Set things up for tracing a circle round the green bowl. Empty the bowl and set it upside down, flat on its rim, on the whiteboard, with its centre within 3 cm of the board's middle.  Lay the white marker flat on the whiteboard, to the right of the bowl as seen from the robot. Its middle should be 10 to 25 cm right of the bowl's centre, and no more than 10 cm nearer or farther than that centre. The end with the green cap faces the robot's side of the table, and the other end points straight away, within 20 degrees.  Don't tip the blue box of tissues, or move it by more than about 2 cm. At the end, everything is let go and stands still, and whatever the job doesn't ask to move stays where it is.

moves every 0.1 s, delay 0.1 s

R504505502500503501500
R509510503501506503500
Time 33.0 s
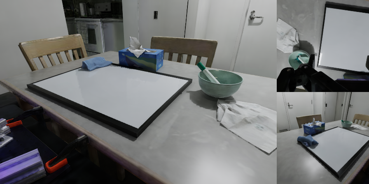C527 R499465363508600500412507547088e398400291

R519520507501513505495
R528527511503519507495
R526523512503517507500
R531525514503518507500
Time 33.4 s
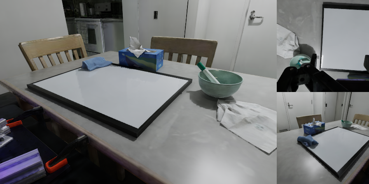C527 R502470364503600500417503556083e402399294

R533525516503520508500
R529519514502518507500
R532522514502519507494
R535524516503521508494
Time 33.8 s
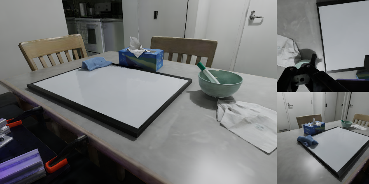C527 R508478366497600501426497568083e409398301

R531520514503518506495
R534523514502519507500
R535525515502521508500
R531520514502518506500
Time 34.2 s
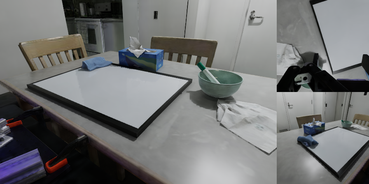C527 R516486369490599504441490581077e418398311

R534523515502519507494
R536525516503521507494
R532520514503518506495
R535523513502519507500
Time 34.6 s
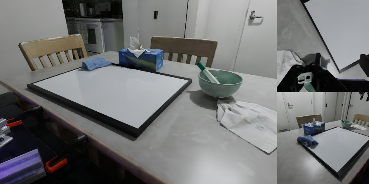C527 R523494372484598509458485589071e427400319

R536526515502521507500
R532521514502518506500
R534524514502519507494
R536526515502521508494
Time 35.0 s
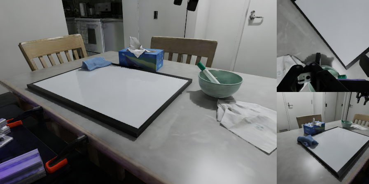C527 R530501375480597513473482595071e435403325

R532521513502518507495
R534524513502519508500
R535526514502521508500
R530520513502518508500
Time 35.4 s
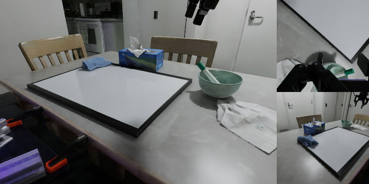C527 R538509378476595520494478597065e444408332

R531523513502519508493
R533525514502520509493
R528519513502517508495
R531522513502518509500
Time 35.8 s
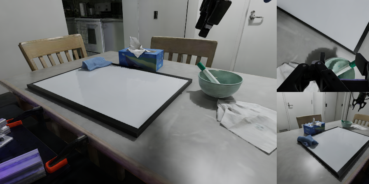C527 R546517381475593526513477596057e453415336

R533525515503520510500
R528520514503517509500
R530523515503518510494
R532525516503520510494
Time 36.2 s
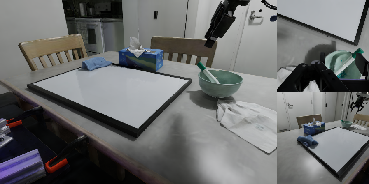C527 R554525383474591532531477592057e460422339

R528520515503517509495
R531523515503518509500
R531523516503519510500
R529520515503517509500
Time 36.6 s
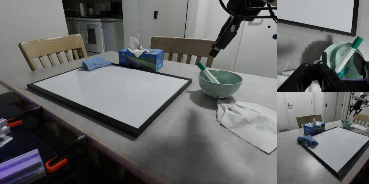C527 R560532386473589537546478586052e467429341

R527519514503516508493
R525516513503514508493
R522513512504513507495
R520510511504511506500
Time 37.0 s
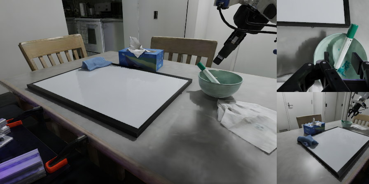C527 R567540388474587543562481576044e473438341

R517508510503510506500
R514504509503508505500
R512502509503506504500
R511502508503506504500
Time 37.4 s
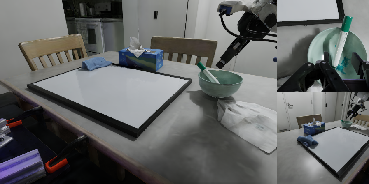C527 R571543390475585546569482570045e476443341

R510502508503506504500
R510503507503506504500
R510502507503506504500
R508500506503505504500
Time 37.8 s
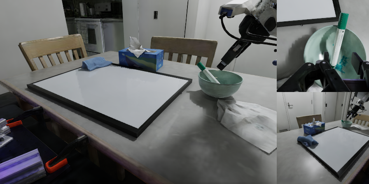C527 R573545391476585547572483567045e478446341

R507498506503503503500
R505497505503502503500
R504496505503502502500
R503496505502502502500
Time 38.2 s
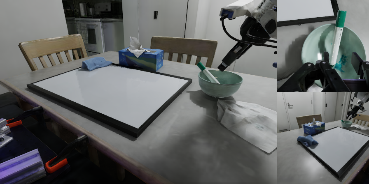C527 R574546391476584548573483566045e478448341

R503495505502502502500
R502496504502501502500
R502498502
hold
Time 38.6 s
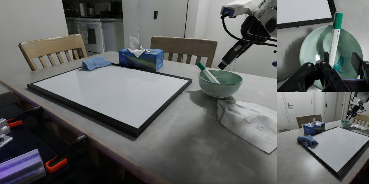C527 R574545392476583550574483565045e479448340

hold
hold
hold
hold
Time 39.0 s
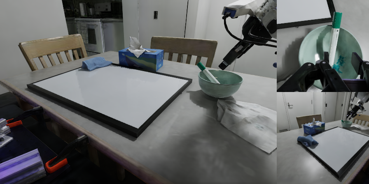C527 R575545392475583550575483564045e480449340

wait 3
R496507503500502500500
R493515507500505500500
R489525512499507500500
R488531513499508499500
R488532513498508499500
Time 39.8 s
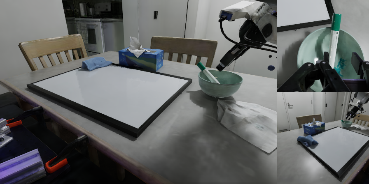C527 R574548394476582552577484562045e479449340

R491523508498506499500
R493518505499504498500
R495514504499503498500
R496513504499503498500
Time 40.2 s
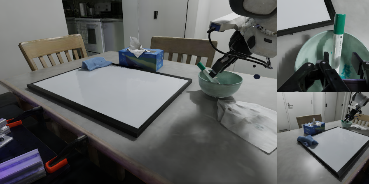C527 R571555398477582552580485558045e478450343

R497513504499502498500
R497512503499502498500
R498512503499502498500
R498512503499501497500
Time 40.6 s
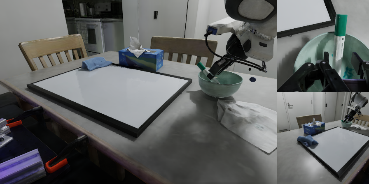C527 R570558400478582553580485558045e478451344

R498512503499501497500
R498511503499501497500
R498509502499501497500
R499507500
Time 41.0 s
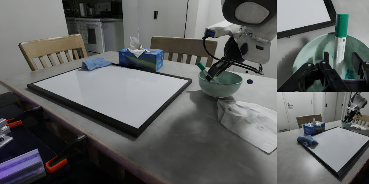C527 R570560401478582553581485557045e478452344

R499505499
R499505498
R499504498
R499504498
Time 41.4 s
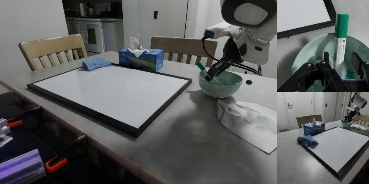C527 R570560401478582553581484557045e478452345

R498503499
R498501499
R498498499
R498496498
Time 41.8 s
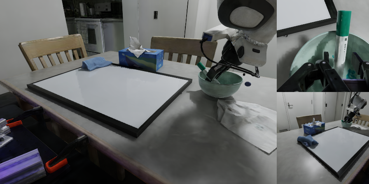C527 R570562401480583552581484556045e478452345

R499495498
R499496498
R500498499
hold
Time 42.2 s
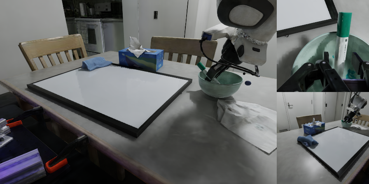C527 R569561401481583553581483557045e478451345

hold
hold
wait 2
R501501500500500501460
R501501500500500501460
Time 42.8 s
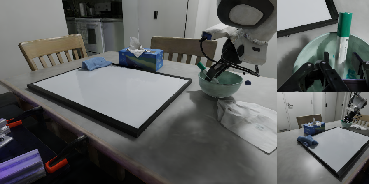C527 R569561401481583553581483557044e478450345

R500501500500500501460
R500501501500500501467
R500501501500500501477
R500501501500500501482
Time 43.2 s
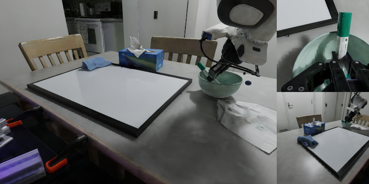C527 R569561401481583553581483557018e478450345

R500501501500500501482
R500501501500500501482
hold
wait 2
R502501500
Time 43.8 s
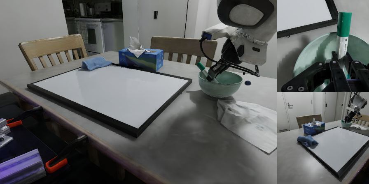C527 R569561401480583553581483557018e478450345

R502493500499499499490
R502485500499497499490
R499466500499492496490
R497449498498487494490
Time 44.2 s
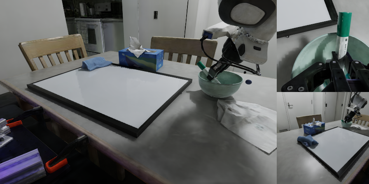C527 R570559401480582553580483558018e477450345

R489441496496480492490
R480438494496476490490
R467454492495473489490
R455471489495472488490
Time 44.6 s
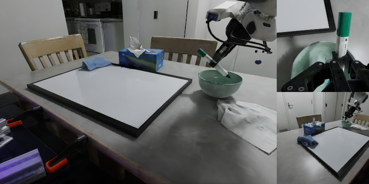C527 R569545402477585548568479570018e475444345

R444489487495472488490
R438498485495472488490
R451500485496480490490
R450500484497480490490
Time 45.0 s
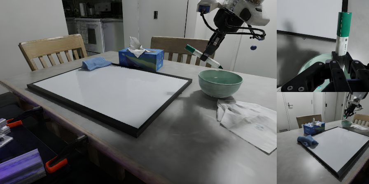C527 R558541402474588539546476585018e468435346

R448499483497478489490
R457497484497481490490
R452497485497480490490
R449496486497477489490
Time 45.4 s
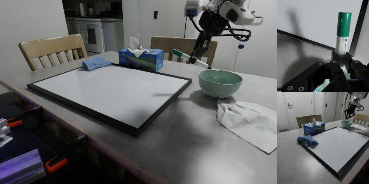C527 R547543401474591533529475592018e462428347

R457496487498481490490
R453498487498479489490
R451500486498476488490
R449506486497473487490
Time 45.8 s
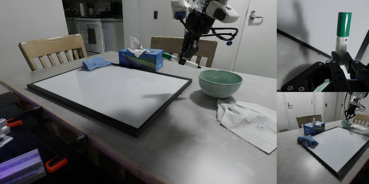C527 R537544399475593526511476596018e456422347

R447509487497471487490
R448511488497470486490
R450512488498469486490
R451513487498469486490
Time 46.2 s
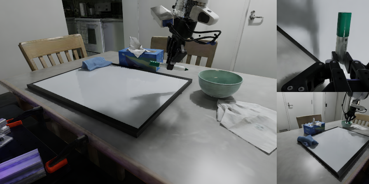C527 R526549398479596517485479597018e449418347

R452512487498469486490
R453512487498469486490
R453511488498469486490
R456512489498468486490
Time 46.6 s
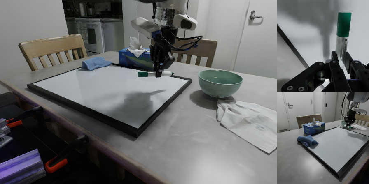C527 R515556396486599510458485590018e445415347

R460512490498469487490
R470506491499475490490
R477507492500478491490
R483506493500479491490
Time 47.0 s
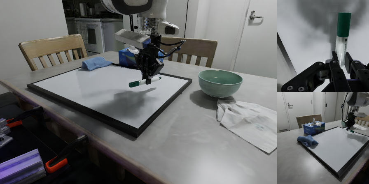C527 R507562395493600505439492579018e441414348

R486507494500480491490
R488506495500483493490
R489506497500485494490
R491506498500487495490
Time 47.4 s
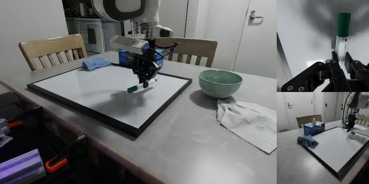C527 R504565394498600504428496570018e441414349

R493507498500488495490
R493507498500489495490
R493506498500490495490
R494505498500491496490
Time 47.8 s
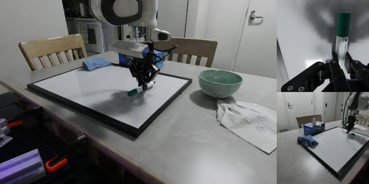C527 R503568394500600503425498566018e442415350

R494504498501492496490
R494501499501493497490
R494499499501493497490
R494498498501493497490
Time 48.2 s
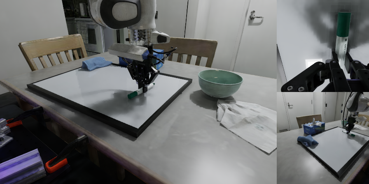C527 R503570394501600503424499565018e442416352

R494498498501494497490
R494498498501494498490
R494498498501494498490
R494498498501495498490
R495497497500496499490
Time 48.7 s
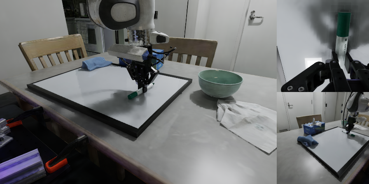C527 R503570394502600503422500563018e442416352

R495497497500497499490
R495497497
R496497497
R498497498
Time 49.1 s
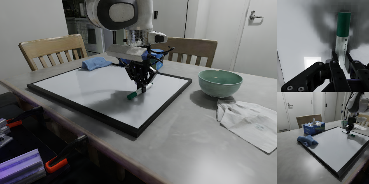C527 R502570394503600503420500560018e442416351

R500497499
R501497501
R502497502
R502498502
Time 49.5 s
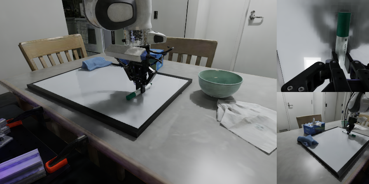C527 R501570393503600503420500560018e442415351

R502498502
hold
hold
hold
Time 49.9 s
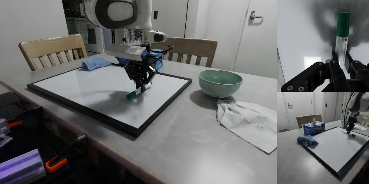C527 R502569393503600504420500560018e441415350

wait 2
R501498500
R501496500
R501495500500500500518
R500496500500500500518
R500496499500500501518
R499496498499500501511
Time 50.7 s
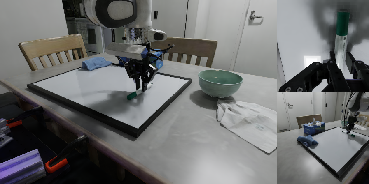C527 R502568394504600504420500560029e441415350

R499492498
R498488498
R502479497500505499500
R505472497501509497500
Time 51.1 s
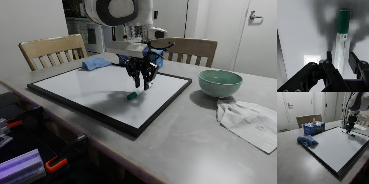C527 R503567394504600504419501559036e441414349

R509468497501515493500
R511468496502520490500
R513469497503523488500
R515472497504524486500
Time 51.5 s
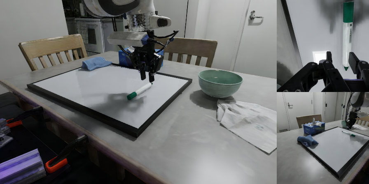C527 R509558393512599505428506569036e436410346

R516477497505525486500
R517481497505525485500
R519486498505526485500
R520490499505526484500
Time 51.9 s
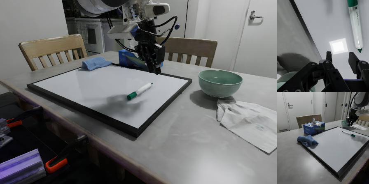C527 R515550391527596504448512584036e430408347

R524493500504525484500
R527495500504525483500
R531495500503525482500
R533493500503525481500
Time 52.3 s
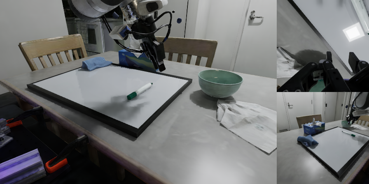C527 R519547390539592500472512595036e423411353

R535491502503526480500
R537489504503525479500
R538488506503525478500
R539488506503525478500
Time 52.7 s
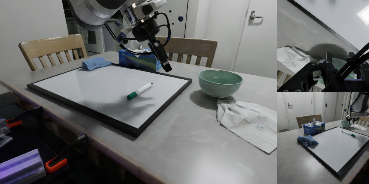C527 R526547388550586491498512599036e415418365

R539490506503525478500
R538493506502525479500
R537495506502525479500
R536495507502525479500
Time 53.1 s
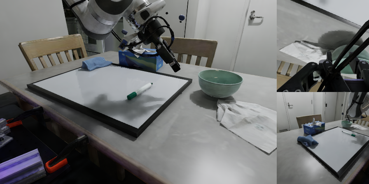C527 R534546386559578480524507597036e407431377

R535495508503525479500
R535495510503525479500
R533496511503523479500
R531496512503521480500
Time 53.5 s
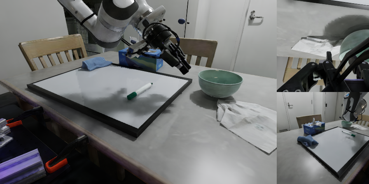C527 R541547384563570467546501589036e403446385

R526496513502516483500
R522495514502514485500
R519495515503511488500
R517496516503510489500
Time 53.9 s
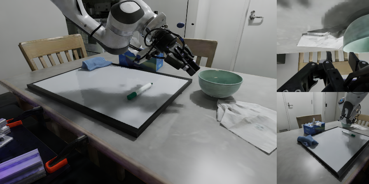C527 R548548383565560454563492577036e401463390

R516497516504509490500
R514498515504508492500
R514498515504507493500
R513499515504507493500
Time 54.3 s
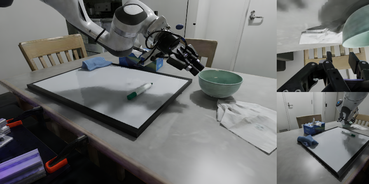C527 R551547382565556448569486571036e402470392

R511498516503505494500
R508499517503503496500
R506499517503501497500e503508501
R504499517503500498500
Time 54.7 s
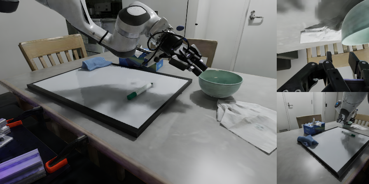C527 R553547382564554445572483567036e403474392

R503498517503500498500
R503498517503500498500
R503498514
R502499509
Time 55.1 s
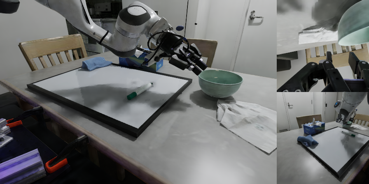C527 R554547384564553445572481567036e404474392

R502500504
hold
hold
hold
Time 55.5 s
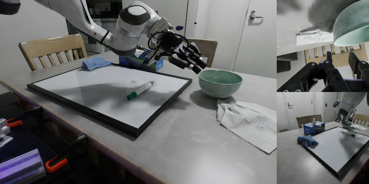C527 R554547386565554446572480567036e404475392

hold
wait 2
R502506497
R506511494
R511518490
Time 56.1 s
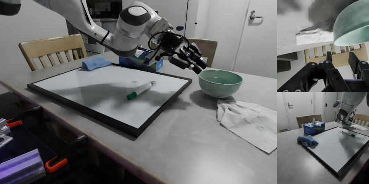C527 R555547386565553446572480566036e404475392

R514522489
R515523491e520503501
R515520494e519501500
R514516496
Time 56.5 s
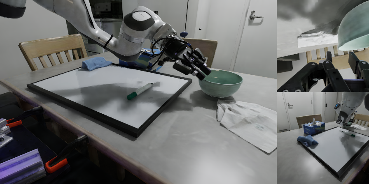C527 R558552382564554445573480565036e408478392

R512511497500497500500
R510508498500497500500
R507506500499497500500
R507507500499497500500
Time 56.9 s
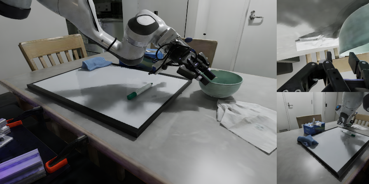C527 R560555380563554445574480565036e411478392

R507507500499496500500
R508508499499496500500e512493499
R507507499499497500500e511492499
R505506500
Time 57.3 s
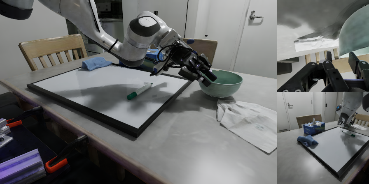C527 R562556379564554445573480565036e413479392

R503505502
R501503504
R500503504500497501500
R499503503
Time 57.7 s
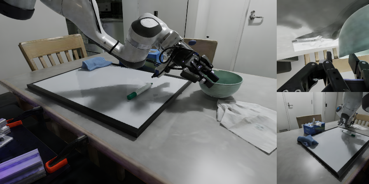C527 R563557378564553445573480566036e414479392

R498502502
R498501500
R498499499
R498499498
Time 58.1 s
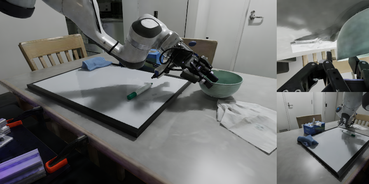C527 R563558380565553446571480567036e415478392

R498500498
R498500497
R499501498
R499500498
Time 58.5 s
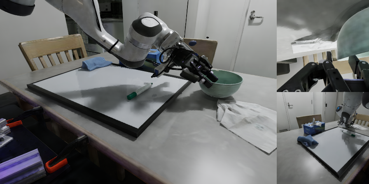C527 R563558379565554446572480567036e416476392

hold
hold
hold
hold
R500499500500500499464
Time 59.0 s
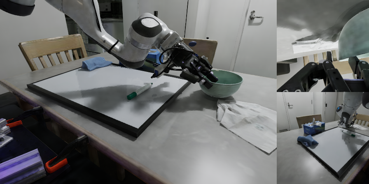C527 R563558379565554446572480567036e416476392

R500499500500500499464
R500499500500500499467
R500499500500500499477
R500499500500500499486
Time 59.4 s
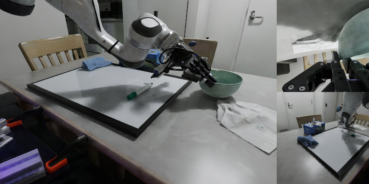C527 R563558379565554447572480567010e415476392

R500499500500500499493
R501499500500500499493
R501499500500500499493
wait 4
R501495500
R501490500
R500479501498500500493
R498470501497499501493
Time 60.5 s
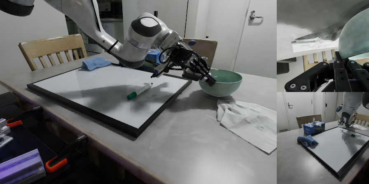C527 R563556379565553447571480567007e414476392

R492461503491497504493
R485457504485495508493
R477455507479494511493
R471455510476494513493
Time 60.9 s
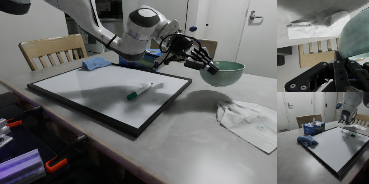C527 R563546381568548445568486572007e411475392

R465459513475493514493
R461462514475493514493
R458469515475493514493
R457475515474493513493
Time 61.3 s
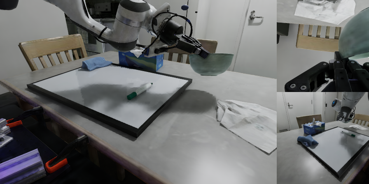C527 R555534386569540440562510578007e402471392

R457479515474493513493
R457481515473493513493e473481492
R458482515473493513493
R459483516473493513493
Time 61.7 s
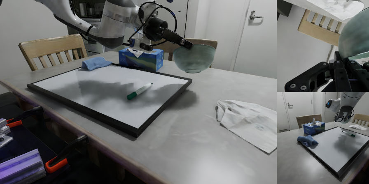C527 R543528392571531437553535577007e392470390

R459485517474494513493
R458487517474494513493
R458488517473494513493
R458489517473493513493
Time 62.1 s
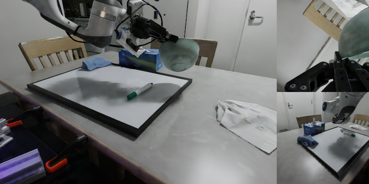C527 R532524399575521437542559569007e383469387

R458490517473493513493
R458491517473494513493
R458491517473494513493
R458491517473494512493
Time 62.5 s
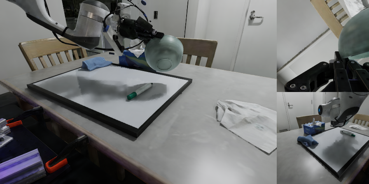C527 R520522405579512440530578554007e375469384

R458491518473494512493
R458491518473494512493e487472487
R458492518473494512493e489471487
R459493518473494512493
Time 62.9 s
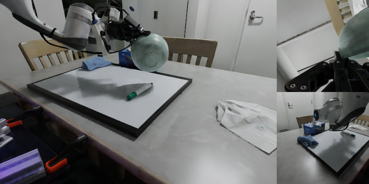C527 R509521412583504445518592534007e369467381

R459494518473494512493
R459495518473493512493
R459499518473493512493
R459502518473493511493
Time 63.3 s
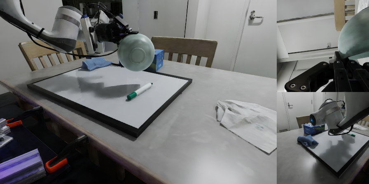C527 R498521419588499452507599510007e364464377

R459506518473494511493
R460508518473494510493
R465511517473493510493
R469512517473493510493
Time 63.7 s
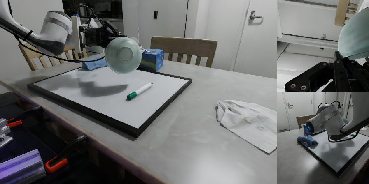C527 R486526425592497461497599485007e360463374

R474515515473493510493
R478519513473493510493
R483523512473493510493
R487525511474492510493e511486505
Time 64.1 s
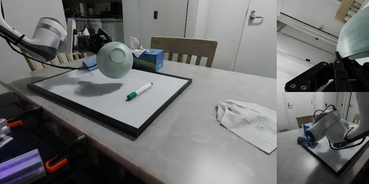C527 R479533428595496470491591459007e358463372

R492518509481494508493e512485506
R496516507484495507493
R499514505486497507493
R500514504487497507493
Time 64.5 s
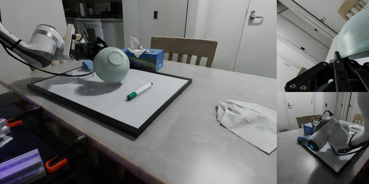C527 R476539430597496477490582443007e357463372

R500511504489498506493
R500508503492499505493
R500506503494499504493
R500506504495499504493
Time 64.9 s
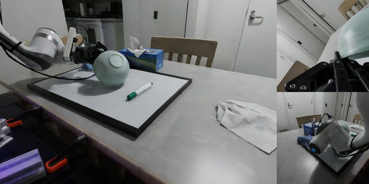C527 R475545430598497480489575435007e358464373

R500506504496500504493
R501504504496500503493
R501503504497500502493
R502503505498500502493
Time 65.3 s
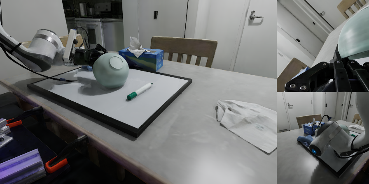C527 R475547430598499481488573433007e359464373

R502502505
R502502505
R502502505
R502502505
R501502505
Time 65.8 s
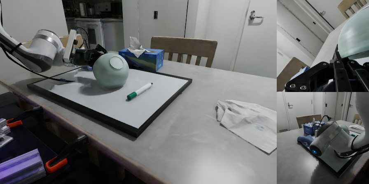C527 R475547430598498482488572432007e359464373

R500501504
R499500502
R498499500
R497498499
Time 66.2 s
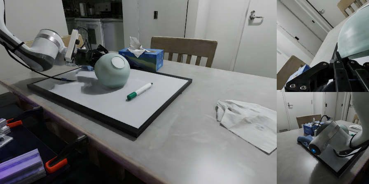C527 R476548432598500481487572431007e361463375

R497498499
R497498498
R499498498
R500498498
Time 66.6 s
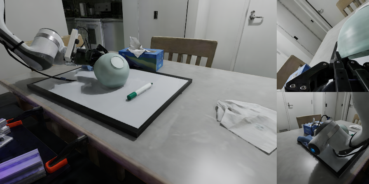C527 R475548432598501481486572432007e362462375

R500498498
R500498498
R500498499500500499514
R501498499500500499509
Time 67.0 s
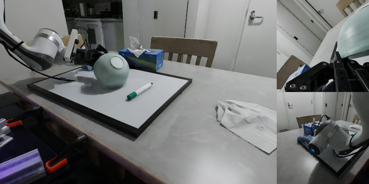C527 R475548432598501481486571431007e362462375

R501498499500500499509
hold
hold
hold
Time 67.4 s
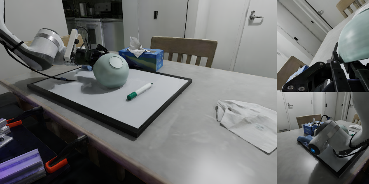C527 R475548431598500481486572431015e362462375

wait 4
R500498502503502501500
R500497505505505502500
R500499506510510504512
R498501507514515506512
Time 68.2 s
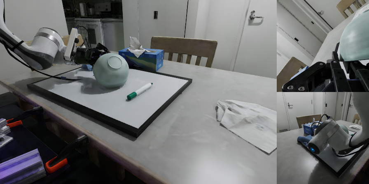C527 R476546432598500479486573433017e362462375

R498505507517518508520
R500507507519520510511
R501509506520521511521
R501509505521522511512
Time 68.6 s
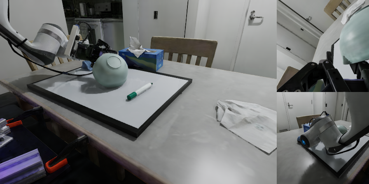C527 R475546433595507468476580445036e364462377

R500511503521522511522
R499512502521522511514
R498515500521522511522
R497516498521522511515
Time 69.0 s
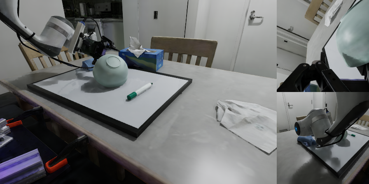C527 R477548433585523453460587470058e372459381

R495518496521522511522
R494519495521522512516
R491521496520521511515
R490520498518519511507
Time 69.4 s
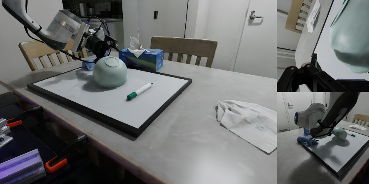C527 R477552431573539443450587495082e379457383

R489517500515515509506
R489515503513513508500
R488514504512511507500
R488515506511510507500
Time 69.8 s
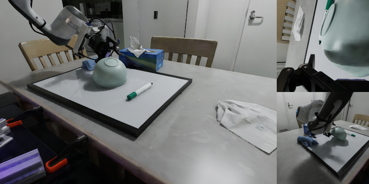C527 R476555429563550440446583513088e383454384

R489513506510508507500
R490513507509508506500e518489502
R491513508510508506500
R492511508508506506500
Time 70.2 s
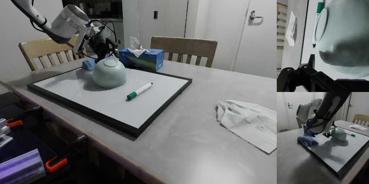C527 R474557429557554439446581522088e385453384

R494508508507504506500
R495506508506503505500
R495506508505503504500
R494506507505502504500
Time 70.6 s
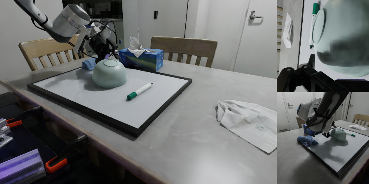C527 R474558429555557439445580525088e386452384

R495507507504502504500
R496505506504502504500
R498502504502502503500
R500501503
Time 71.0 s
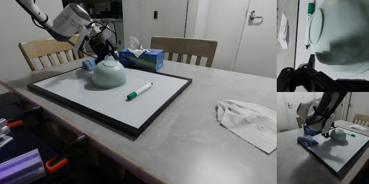C527 R473560430553560440444577529088e388451384

hold
hold
R499501499
R499500498
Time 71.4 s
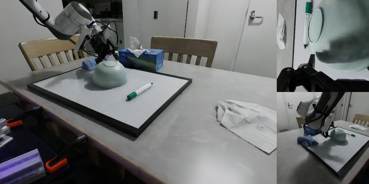C527 R473560431551562440443576530088e390450385

hold
R501499498
R501499498
R501499498
R501499498
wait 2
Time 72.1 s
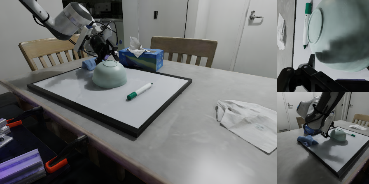C527 R472560431551562440442576530088e390450385

hold
hold
hold
R500499504
R498499506
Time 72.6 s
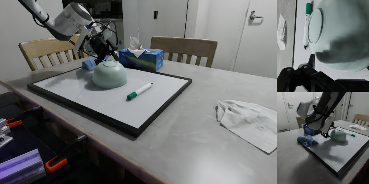C527 R472560430551561440443577529088e389450385

R496499509
R495500511
R494500512
R494502513
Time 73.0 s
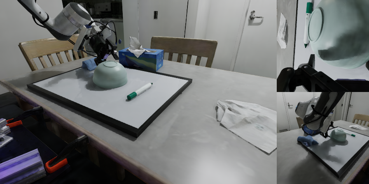C527 R472559432552561440443577529088e389451385

R493502514
R493503515
R492503518
R491503520
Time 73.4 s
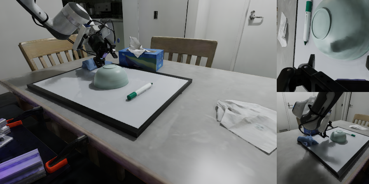C527 R470559435552560440444578529088e389453385

R490495523
R490487525
R491470526
R492456525502501502500
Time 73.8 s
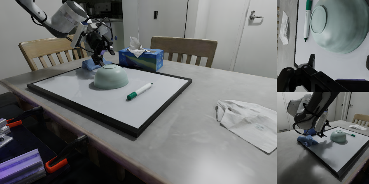C527 R467556440553559440445578528088e388455386

R495446521502500503500
R496439516501500503500
R498454509501500503500
R500470504
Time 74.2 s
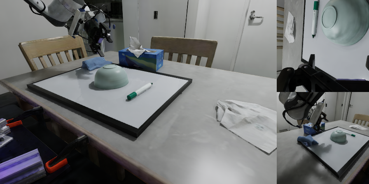C527 R464542447552560440445578530088e389453386

R502486501
R503495499
R504497499
R504497499
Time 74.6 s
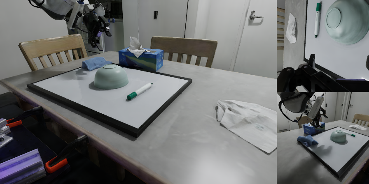C527 R463537448551562440444577532088e390450385

R503498499
R502499499
hold
hold
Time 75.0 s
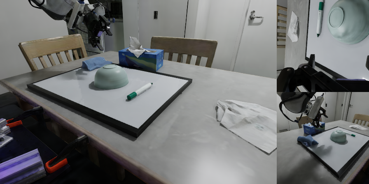C527 R464536448553560440444578529088e390450385

hold
hold
hold
hold
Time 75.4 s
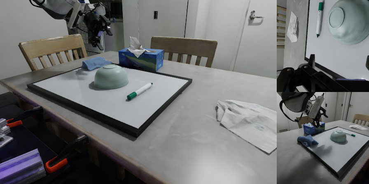C527 R464536448552561440444577530088e391449385

hold
hold
R501502501
R501501501
hold
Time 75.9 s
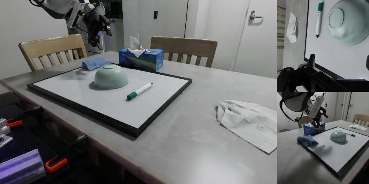C527 R464536448551561440443577530088e391449384

hold
hold
hold
hold
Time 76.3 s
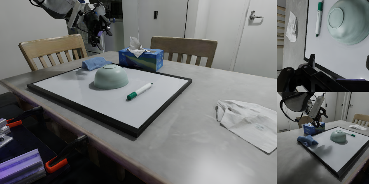C527 R464536448551562440443577530088e391449384

hold
hold
hold
hold
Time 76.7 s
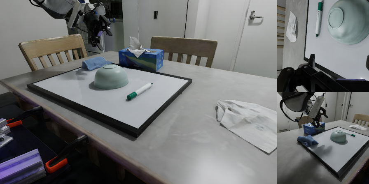C527 R464536448551562440443577530088e391449384

hold
hold
hold
hold
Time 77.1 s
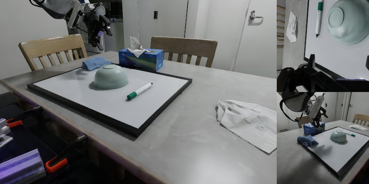C527 R464536448551562440443577530088e391449384

hold
hold
hold
hold
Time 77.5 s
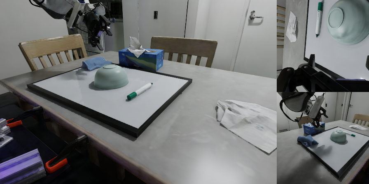C527 R464536448552562440443577530088e391449384

done
